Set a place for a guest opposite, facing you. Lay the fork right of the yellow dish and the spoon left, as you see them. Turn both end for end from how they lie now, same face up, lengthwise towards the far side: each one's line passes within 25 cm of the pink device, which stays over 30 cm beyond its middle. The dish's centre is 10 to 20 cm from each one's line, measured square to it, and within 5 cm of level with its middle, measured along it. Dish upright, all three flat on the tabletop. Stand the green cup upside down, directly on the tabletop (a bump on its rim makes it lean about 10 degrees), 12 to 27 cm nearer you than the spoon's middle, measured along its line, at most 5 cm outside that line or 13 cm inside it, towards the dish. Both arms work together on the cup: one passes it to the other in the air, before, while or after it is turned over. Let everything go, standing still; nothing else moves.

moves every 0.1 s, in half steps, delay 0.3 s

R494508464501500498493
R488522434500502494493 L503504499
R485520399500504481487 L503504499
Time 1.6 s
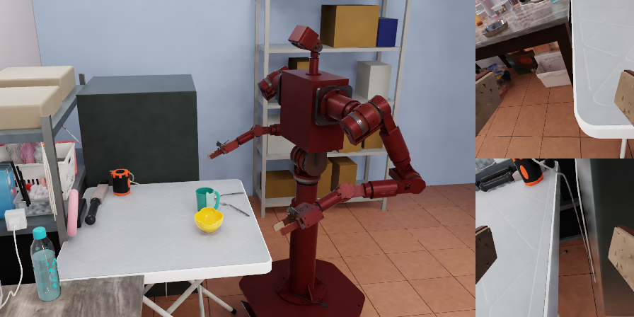C520 R465692794413540469482533593074e594665839 L535690597413537467478531593074e668663640

R484516378502506471489
R489504371500510464487
R493494372502510460489
R499484372503512456487e405488349
R505482379504512455490e367512420
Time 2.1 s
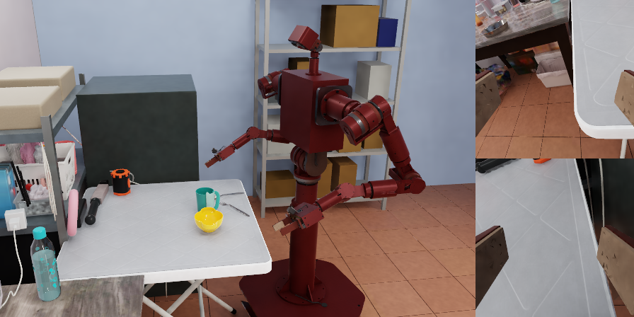C520 R461696770420554473489532594054e587672807 L535690597413537467478531593074e668663640

R503468380507510456494
R505464385510512455500
R515462382511514453500e315462440
R517460387511514453500e320436444
R519466394512514455500
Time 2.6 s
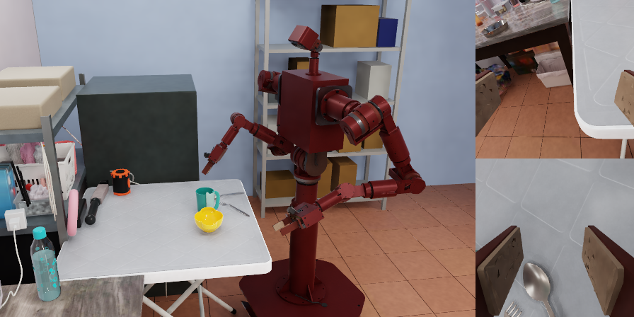C520 R462692736447583483512527595037e556669771 L535690597413537467478531593074e668663640

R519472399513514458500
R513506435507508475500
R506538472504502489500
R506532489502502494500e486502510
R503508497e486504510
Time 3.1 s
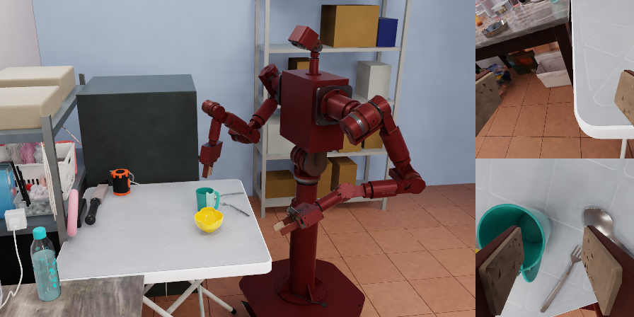C520 R466684707482598496533510594037e517652757 L535690597413537467478531593074e668663640

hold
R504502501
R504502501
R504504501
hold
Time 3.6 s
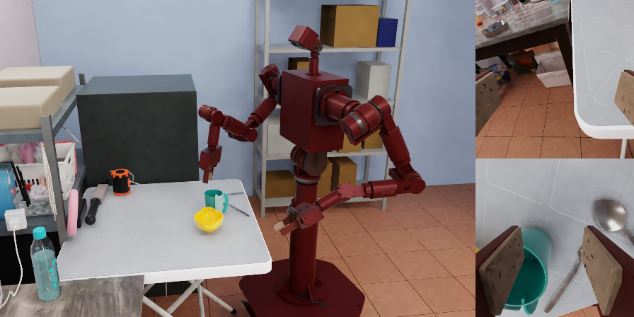C520 R467688704485599498533507594036e514651757 L535690597413537467478531593074e668663640

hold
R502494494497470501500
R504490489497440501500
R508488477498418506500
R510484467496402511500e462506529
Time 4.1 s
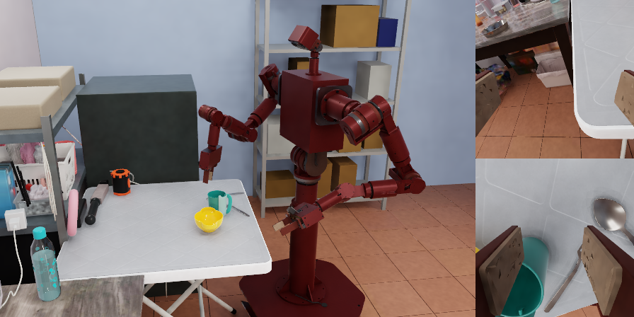C520 R467688704485599497529508595036e513651758 L535690597413537467478531593074e668663640

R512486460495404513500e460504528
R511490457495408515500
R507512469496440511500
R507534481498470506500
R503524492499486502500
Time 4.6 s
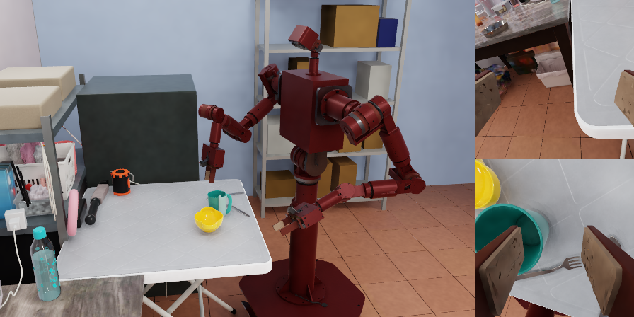C520 R470685696486597482448508585036e507653763 L535690597413537467478531593074e668663640

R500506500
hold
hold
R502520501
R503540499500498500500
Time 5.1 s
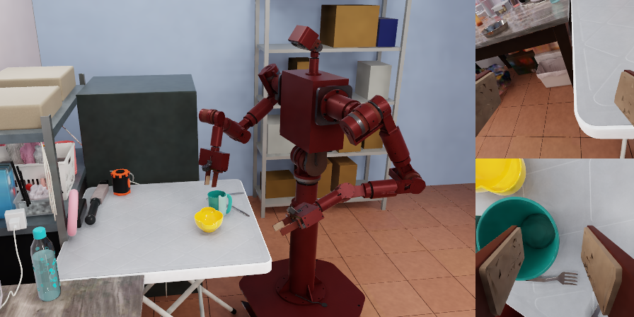C520 R471688692486596477430507571036e507655765 L535690597413537467478531593074e668663640

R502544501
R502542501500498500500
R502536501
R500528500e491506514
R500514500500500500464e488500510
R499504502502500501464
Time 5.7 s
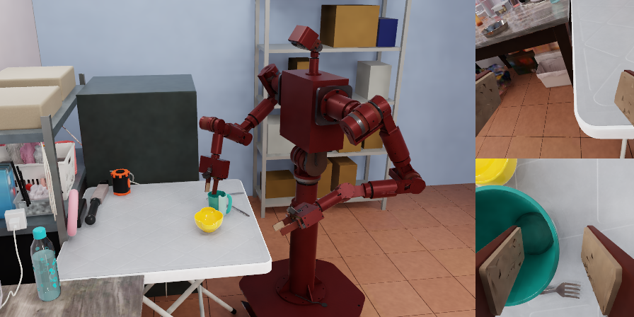C520 R471698692486596476429507570036e509658768 L535690597413537467478531593074e668663640

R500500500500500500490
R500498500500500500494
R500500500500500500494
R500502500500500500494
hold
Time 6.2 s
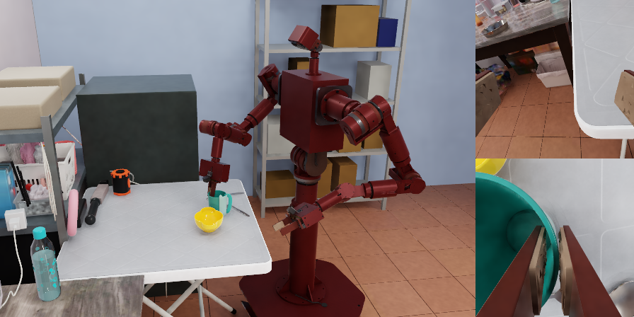C520 R471701692486596477428507569007e508659769 L535690597413537467478531593074e668663641

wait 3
R500482500 L488496534505500504494
R500464500 L476494568511500506494
R503442520492504499494 L467492597534502518490
R504426542482508498494 L462488612553502530491
R507440570469514493494 L465488611569504533489
R511456593457520491494 L467488603579508535491
R510470601452524487494e547576617 L470488595585512530491
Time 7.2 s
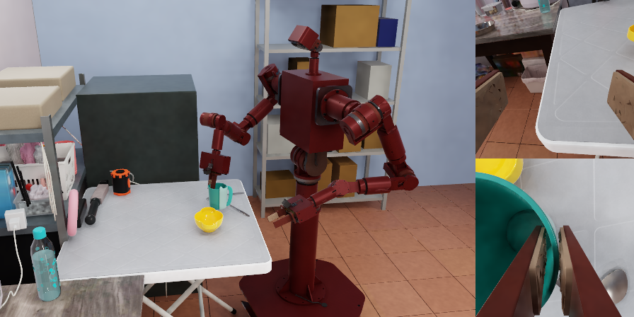C520 R472691695486595472429510570007e507660772 L530688613409533474477511597064e665664650

R513480600449524482494e566570617 L471486592588514527492
R510482591452520481494 L473486586590518522491
R508480577454518481494 L476488585592524516493
R505478557467512486494 L477488583590528509495
R505474540479506488494 L477486581590532505500
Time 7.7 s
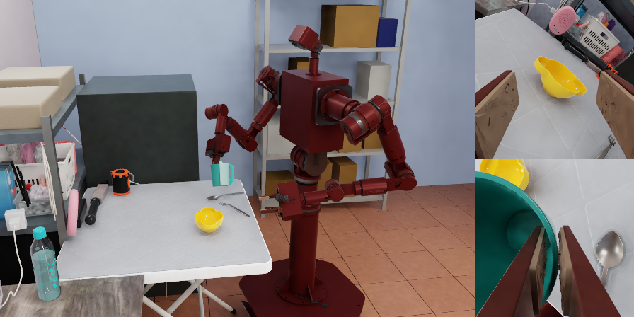C520 R475679718489577437447549569007e517675796 L521685641401514504493433574047e663665648

R504484518489502494494 L475484582587536499500
R501498504 L474482584584540496500
L476484589582542491500
L474482591577546487500e383520435
L471476598569548484500
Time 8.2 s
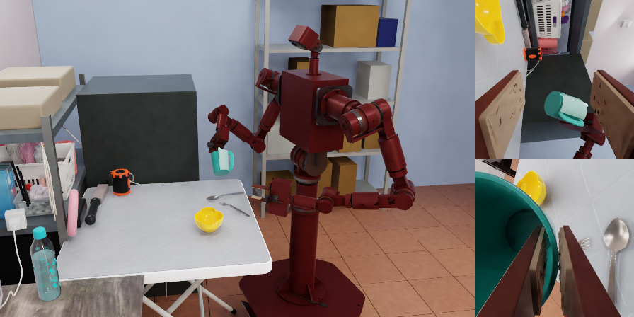C520 R476674729490561421458569559007e528681807 L515681665407491536507401493042e650672621

L470478602564548482500
L472478607550540484500
L473476609535532485500
L478480586520518492500
L483486564507508498500
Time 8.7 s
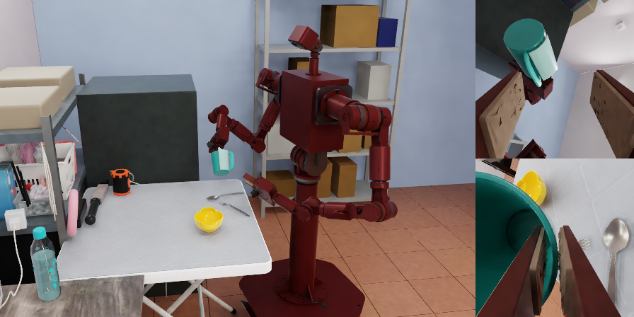C520 R476674729490561421458569559007e529681807 L508677691426470560475429434041e619677607

L490492533
L499496508
hold
hold
L483492517499498502500
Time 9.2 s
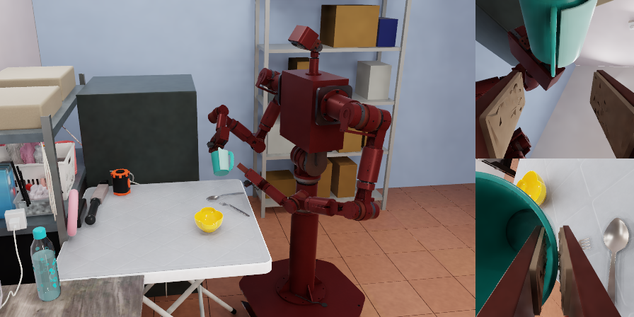C520 R476674729490561421458569559007e529681807 L504672709432466565463440429041e605679616

L466484535497496501500
L463482538
L466482535499498502500
L474486525
L483488517
L491494507500500500460
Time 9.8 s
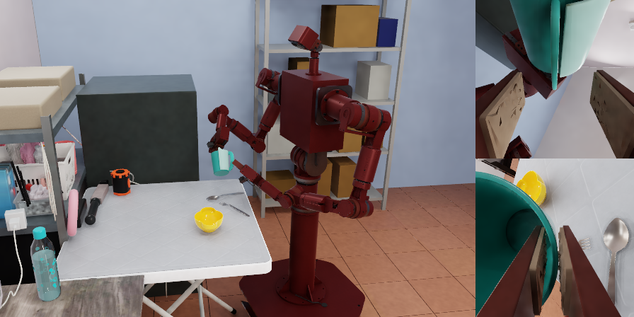C520 R476674729490561421458569559007e529681807 L498670715431466564464439429041e602680621

L497498501500500500460
L500500500500500500486
hold
hold
hold
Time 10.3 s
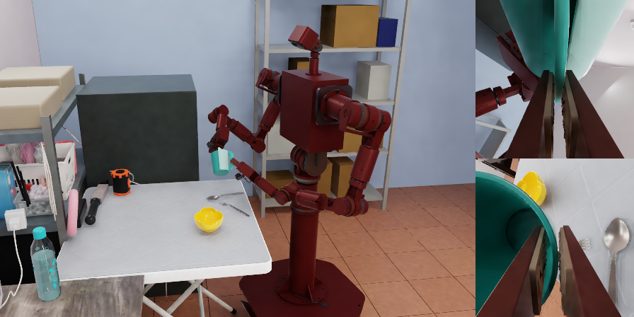C520 R476674729490561421459569559007e529681807 L495668718431466564465438429004e599680625

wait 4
R500500500500500500524
R500500500500500500524
R500500500500502500508
hold
hold
hold
R497486514 L503516486
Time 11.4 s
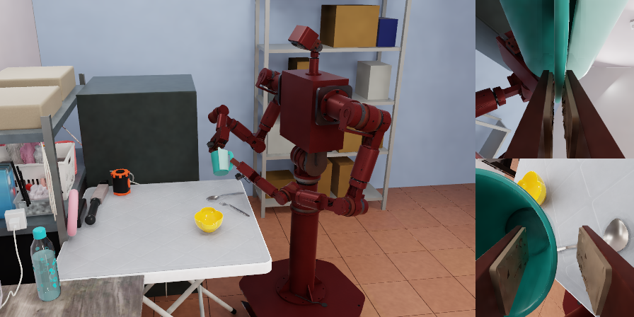C520 R476674730490561421458569559030e528681807 L495668718431466564465438429004e599680624

R496472528 L504530472
R499488533511502504500 L513540441472496507497
R502510535522504510500 L520546414448492515497
R514558507535504515500 L523544400431494520497
R525598479547506517500 L525538394421496525497
R531598473555506518500 L525532394418502528497
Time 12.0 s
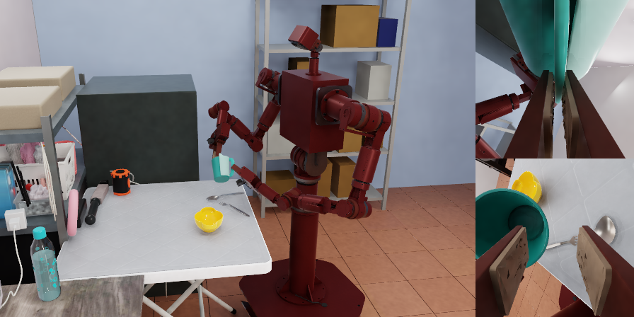C520 R476672735488565425457564563030e525680808 L496674709431472566469428438004e601678616

R532588477557506518500 L526530392416508527497
R537574486555502518500 L522526391417514530497
R536564494554502515500 L522520391418520532497
R518558498531502509500 L520518390420526533497
R504556499509500503500 L520520386420530533497
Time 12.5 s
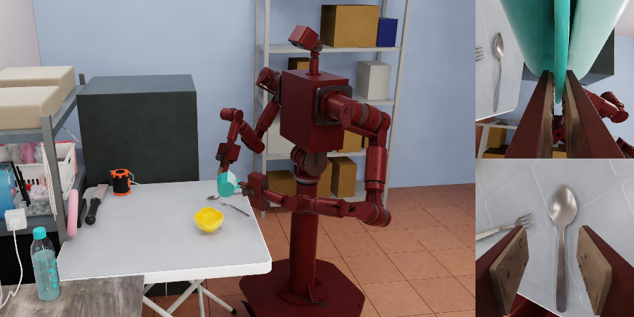C520 R483695732472589465454520586030e527681804 L504683681435509575493400505004e608664585

R501532503 L520518390425538532497
R502506501 L515514386427544531497
L513514386432550531497
L511516387437554528497
L507522396444554525497
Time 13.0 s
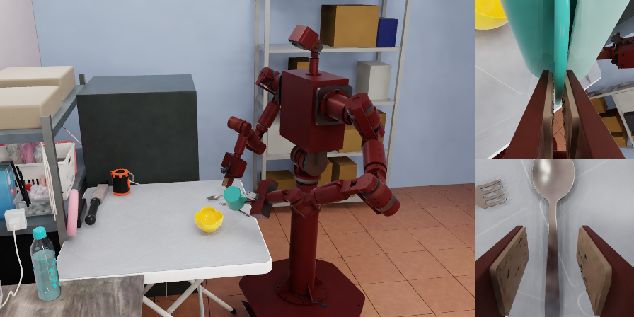C520 R487708731467593483454500589030e528681800 L511690653450547573533433566004e599628559

L508534405451550523497
L511546446473530511497e493504502
L503550480490512503497
L503542492
L502526501
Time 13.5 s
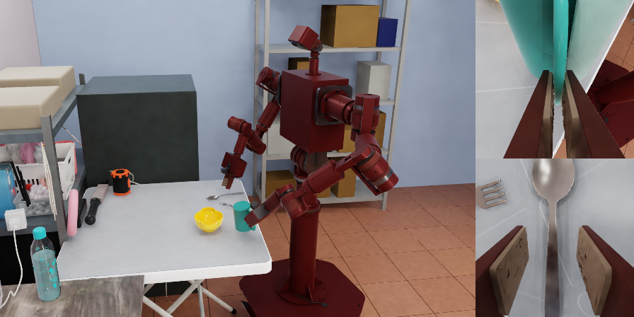C520 R487707731467593483454500589030e528681800 L515698626468573561575481563004e592606554

L501512503500500500525
L502504501500500500525
L500500500500500500507
hold
hold
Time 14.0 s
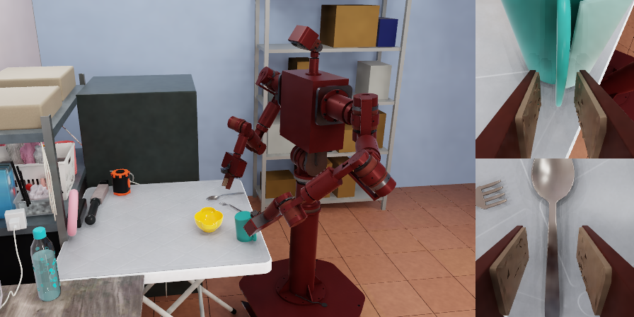C520 R487707731467593483454500589030e528681800 L516706625470574560578483560024e591610555

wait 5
R496518494 L506486489
R490536492 L513472477
R493540495 L522450474
R497540497500502500500 L530434477
R500534500 L504438489
R501526503 L478446501
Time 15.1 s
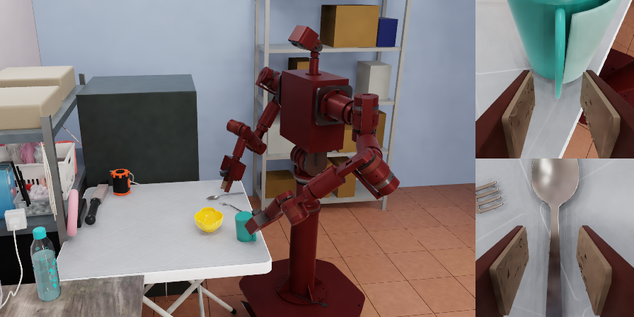C520 R485712730467593483454500589030e529681801 L518702622470574560578483560028e594608554

R500514500503500499470 L482470502
R500504500503500499470 L496492501
R499500502500500500491
R500500500500500500491
R500500500500500500491
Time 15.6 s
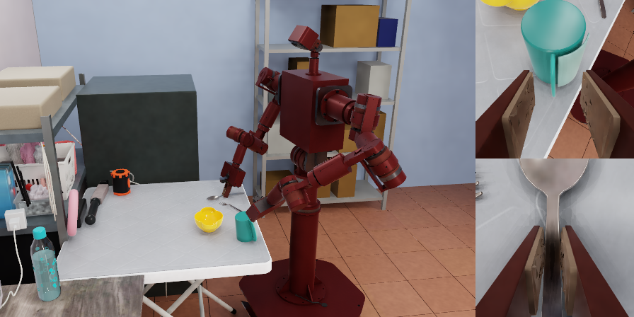C520 R485719730467593483455500589009e531682803 L517689620469574560578484561028e599601552

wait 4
R500480500 L491486526
R500460500 L482472551498500499500
R504452472505474498491 L472466579491504501500
R508450441509446493491 L464464600487508502500
R511468417509428493491 L461482607478516503500
R512492402507416492491 L461502609471518503500
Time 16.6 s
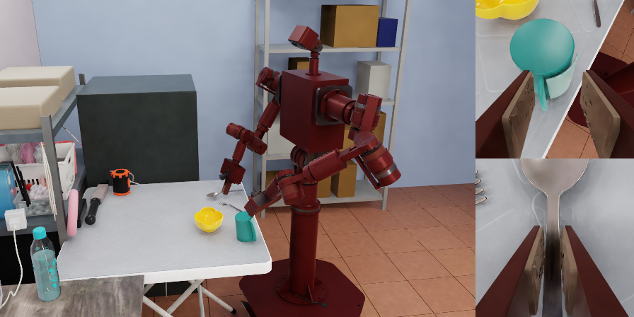C520 R485714730468593484452499588009e528681800 L515686628470575559577483561028e591597555

R515498399503412492491 L466532590476516502500e366454601
R518498398500412494491 L474558572481516500500e391494597
R516494397495412496491 L486560550488510498500
R516496397491414497491 L495552532496504501500
R517506404487422500492 L499528515
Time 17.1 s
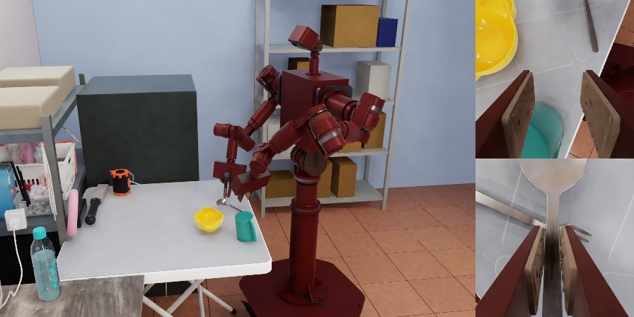C520 R489709706491596475405499531009e512671786 L506687654475585546584496553028e559581573

R517516412485428501492 L501506504
R509536450492460499492
R503550486498490499492
R501538496
R501524498
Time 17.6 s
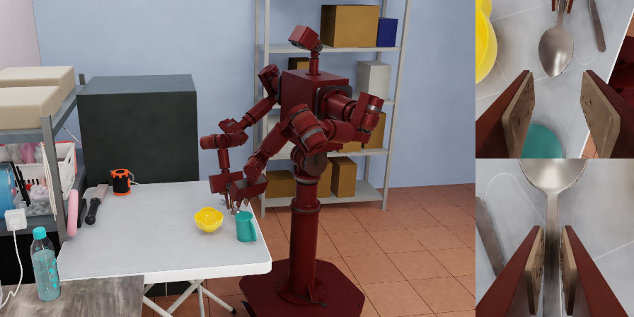C520 R493711681514593467409499458009e504659772 L504696659477587544586497551028e549583583

R501512498500500500519
R502502501500500500519
R502500501500500500506
hold
hold
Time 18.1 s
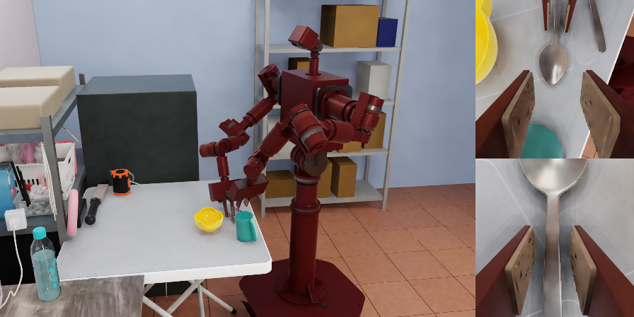C520 R493719680515593467410498456021e506659771 L504696659477587544586497551028e549583583

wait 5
R500482500
R500466500
R512456526
R526450552
R536468570 L489512530494504498500
R541484581 L477524560488508498500
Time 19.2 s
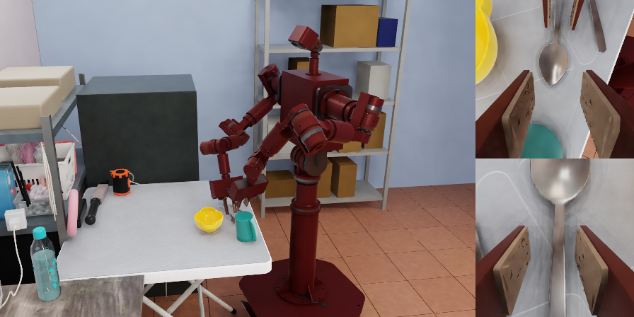C520 R494714681515593467411498455028e505660772 L504696659477587544586497551028e548583584

R534490565 L470532585485512499500
R525488547 L463536597484512498500
R512494526 L478546567490508499500
R502500505 L494556530
R500500500 L502536507
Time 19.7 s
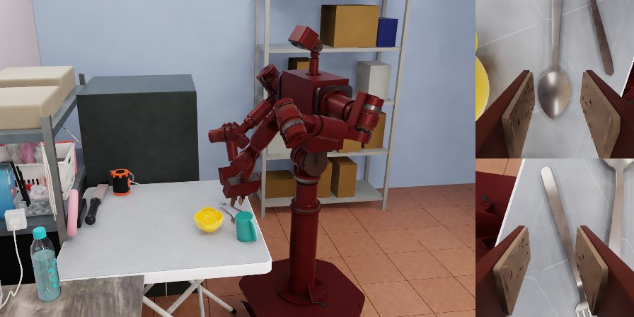C520 R503706698515593467411498454028e506667785 L498701673480591537589501546028e538583600

L504508501e496498511
Le499490510
hold
hold
hold
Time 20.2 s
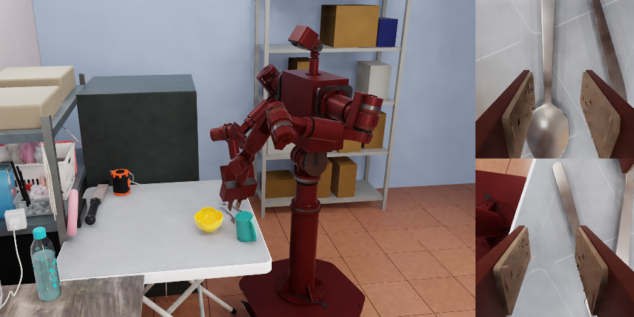C520 R505706700515593467411498454028e507668787 L496709679481592535590502544028e533588612

L492516499
L485530499
L491536501
L499538502
L502530501
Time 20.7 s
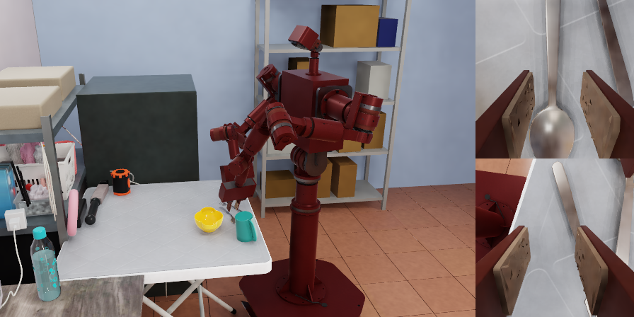C520 R505706700515593467411498454028e507668787 L495711679481592535590502544028e532590612

L502522501
L500512500500502500472
L500504500500502500472
L500500500500500500493
L500500500500500500493
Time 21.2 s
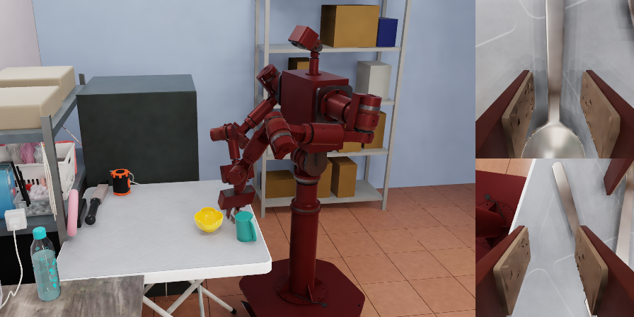C520 R505706700515593467411498454028e507669787 L494718679481592535590502544018e532597612

L500500500500500500493
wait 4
R520492516502496501500 L500480500
R539482529504490501500 L500460500
R540480529506490502500 L489434496492524510493
R535484527506492502500 L479416493486546521493
R519492513 L473420486482564527493
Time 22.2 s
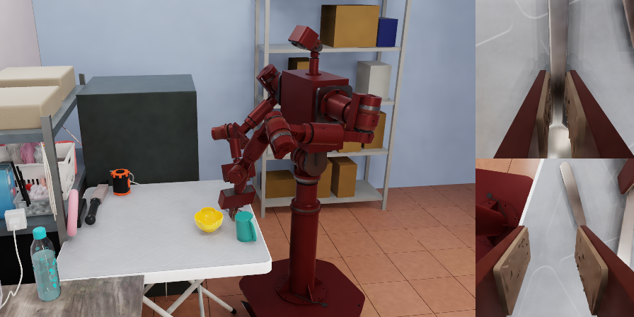C520 R507704702515594468412498453028e507669787 L495716679482592535590501543008e532595612

R506498502 L471432481478578532493
R500500500 L471442479476582532493
L473450475474582531493
L475456474474584531493
L476462472473584528493
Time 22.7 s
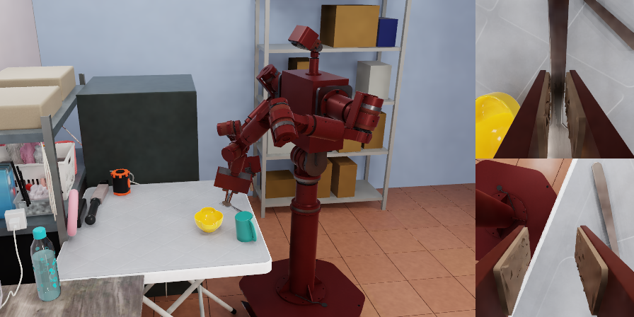C520 R513702706516595472414499449028e508669788 L490699677480593531597523494008e534584608

L476470472473582528493
L479474471473584528493
L480478467472584526493
L480482467470582525493
L482488466468584523493
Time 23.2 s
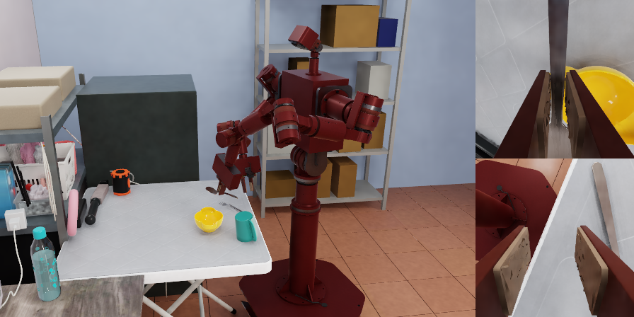C520 R513702706516595472414499449028e508669788 L482686669475594525542534415008e538583601

L483490464468584523493e508520477
L484496462468584523493e511522476
L484500460467584520493
L485504459466584518493
L487506459466584518493
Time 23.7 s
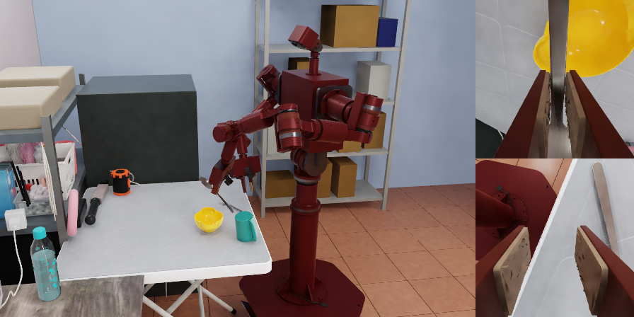C520 R513702706516595472414499449028e508669788 L477682660471594519457505410008e540585596

L490510458466582518493
L488514455467582516493
L488520455465584515493
L491524454463584514493
L492528452464582512493
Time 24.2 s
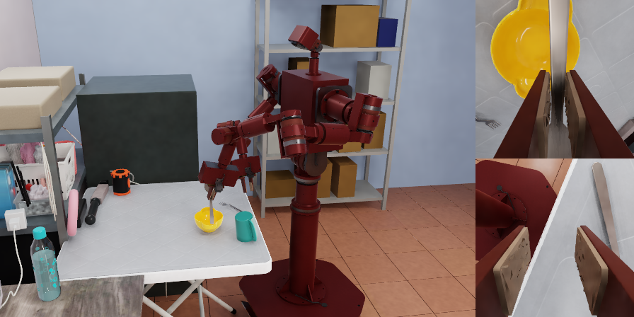C520 R513702706516595472414499449028e508669788 L473684649468594513407472475008e543589591

L492532450464582512493e514532479
L496538447462582510493e514536479
L498544446461580507493
L498552446461580507493
L498558446461580507493
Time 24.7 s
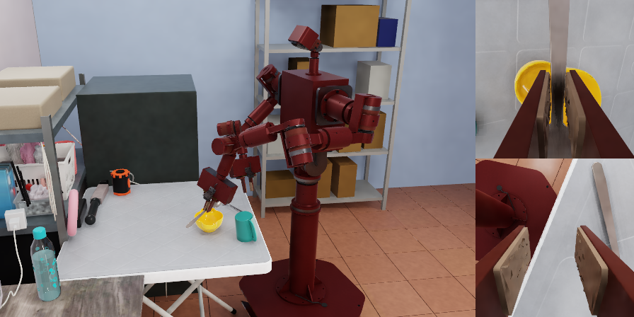C520 R513702706516595472414499449028e508669788 L471691636464593507428467561008e545595586

L501566449466570505493
L502572454471560504493
L503566474482534502493
L503556491494510500493
L501540496
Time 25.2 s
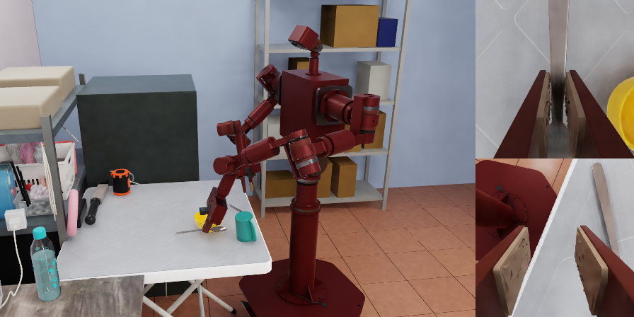C520 R513702706516595472414499449028e508669788 L470706622461592502493495600008e548603583

L499524502
L499512502502500501521
L500504500500500500521e505510498
L501502498500500500506
hold
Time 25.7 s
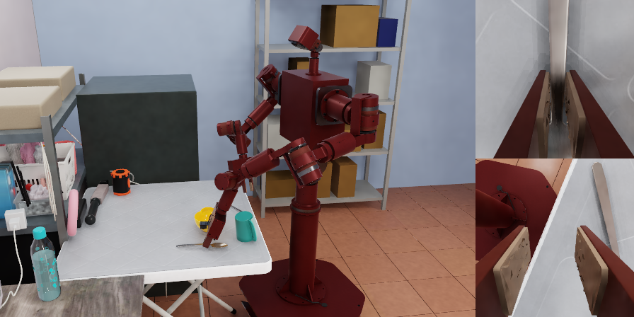C520 R513702706516595472414499449028e508669788 L470718618461592501503501600015e547610584

hold
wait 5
R476502489504490501500 L500484500
R451502478509478503500 L499470502
R432502471513472505500 L500452500
R423504466513470505500 L501436498
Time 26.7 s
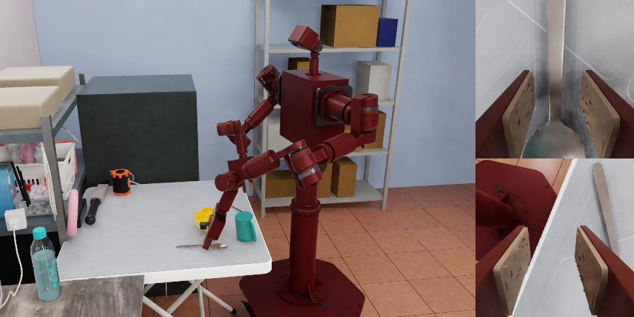C520 R512703706516595473415499447028e507668787 L470718619461592501504500600028e548611584

R451520476508484503500 L496442499
R482538491504496501500 L498452499
R496526499 L500474500
R500506500 L498492499
hold
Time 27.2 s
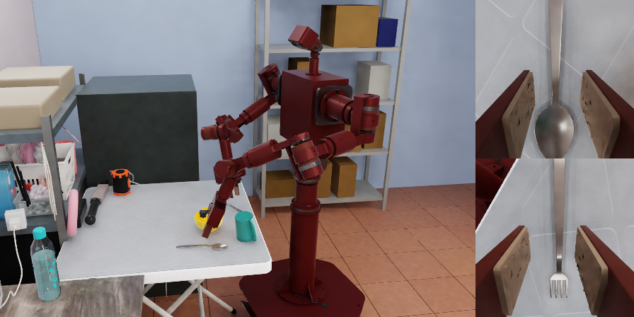C520 R497706700517597485427502431028e498657777 L470705619461592501504500600028e549604581

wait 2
R502518494
R503536491
R502542494
R501540496
R503532499
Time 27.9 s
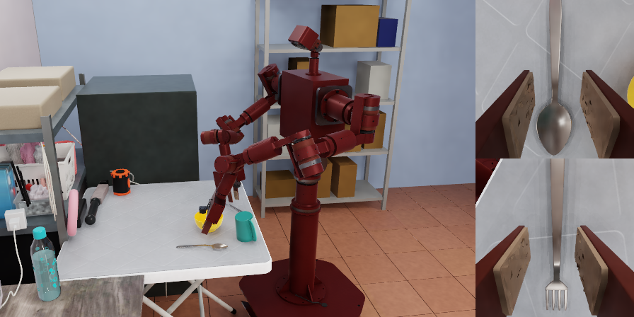C520 R497710699517597485427502431028e499658777 L470702619460592501504500600028e550602580

R502526501
R499514502500502500472
R500502500500502500472
R500500500500500500493
R500500500500500500493
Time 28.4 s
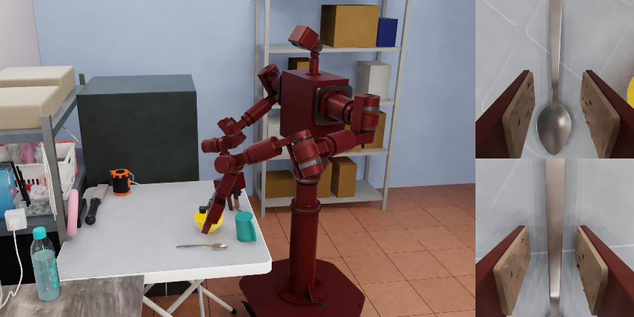C520 R497719698517597485428502431018e502660777 L470702619460592501504500600028e550602580

R500500500500500500493
R500502500
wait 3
R499480502
R500458500
R489458507506532500493
R478464513512566502493
R467482514511582504493
R461498509511592504493
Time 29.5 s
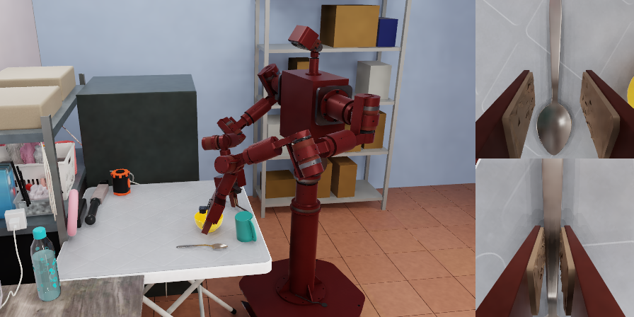C520 R497715699516598486424503435008e501660777 L470702619460592501504500600028e550602580

R457502506509596505493
R453500500506596506493
R453500496502594507493
R450498491499594508493
R446498485495596507493
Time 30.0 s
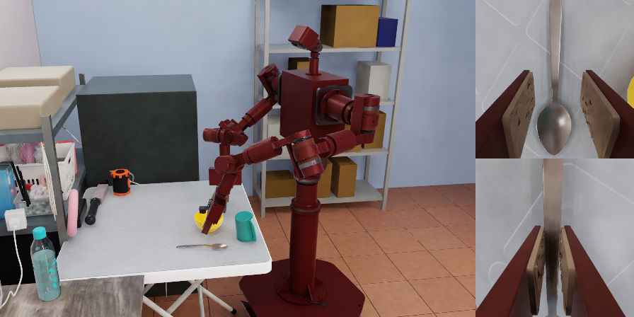C520 R487711701500599488401502516008e504661775 L470702619460592501504500600028e550602580

R445496482491594507493
R446502479490586509493
R447506475488580509493
R466524482492548506493
R486542491497516503493
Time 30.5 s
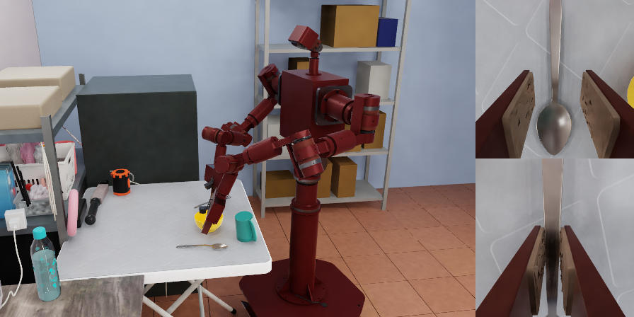C520 R472711698484598491453500589008e509659769 L470702619460592501504500600028e550602580

R495536496
R498524499
R500510500500500500520
R500502500500500500520
R498500499500500500507
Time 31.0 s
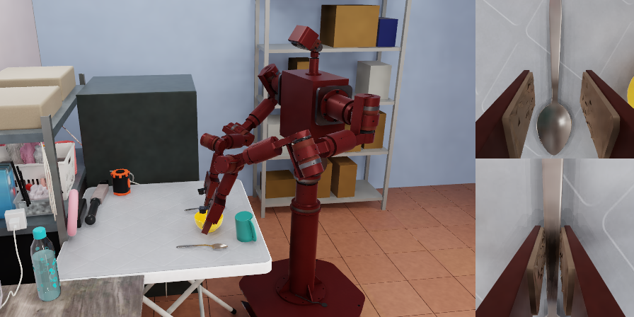C520 R466718695477597492483504598008e511658765 L470702619460592501504500600028e550602580

hold
hold
hold
hold
hold
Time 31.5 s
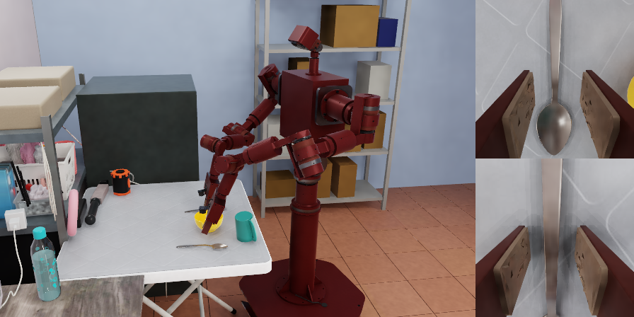C520 R466719695477597492483504598028e511658765 L470702619460592501504500600028e550602580

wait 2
R500480500
R500460500
R492440523
R484426543
R482438545
R485456541
R493478521
R499494504e489498507
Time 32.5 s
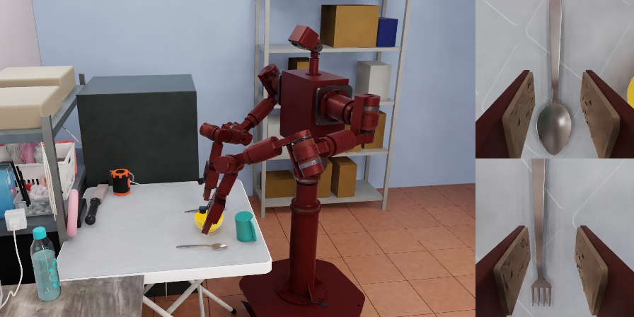C520 R465705700478597492483504598028e508658767 L470702619460592501504500600028e550602580

Re490498505
hold
hold
hold
hold
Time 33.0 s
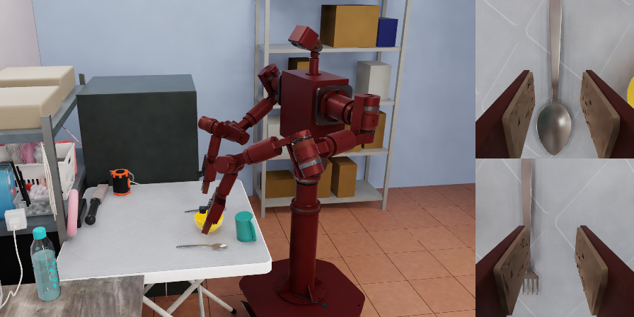C520 R463701703478597492482504598028e505658770 L470702619460592501504500600028e550602580

hold
hold
hold
hold
hold
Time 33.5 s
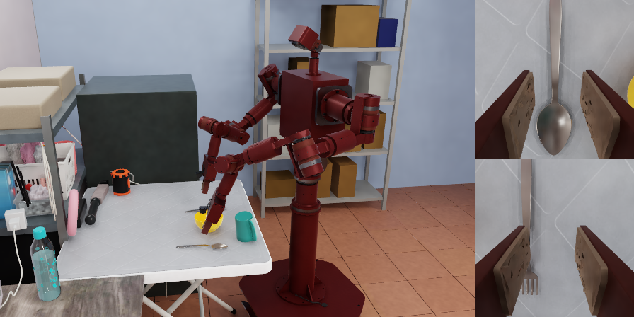C520 R463701703478597492482504598028e505658770 L470702619460592501504500600028e550602580

hold
hold
hold
hold
hold
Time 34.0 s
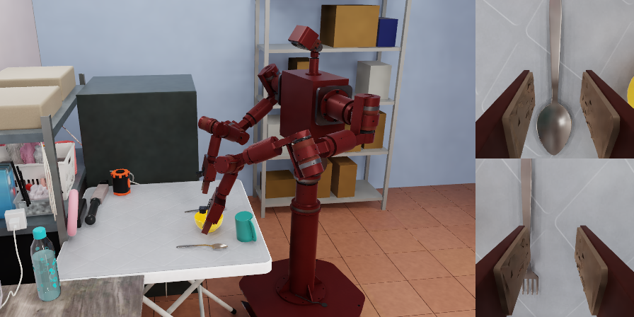C520 R463701703478597492482504598028e505658770 L470702619460592501504500600028e550602580

done
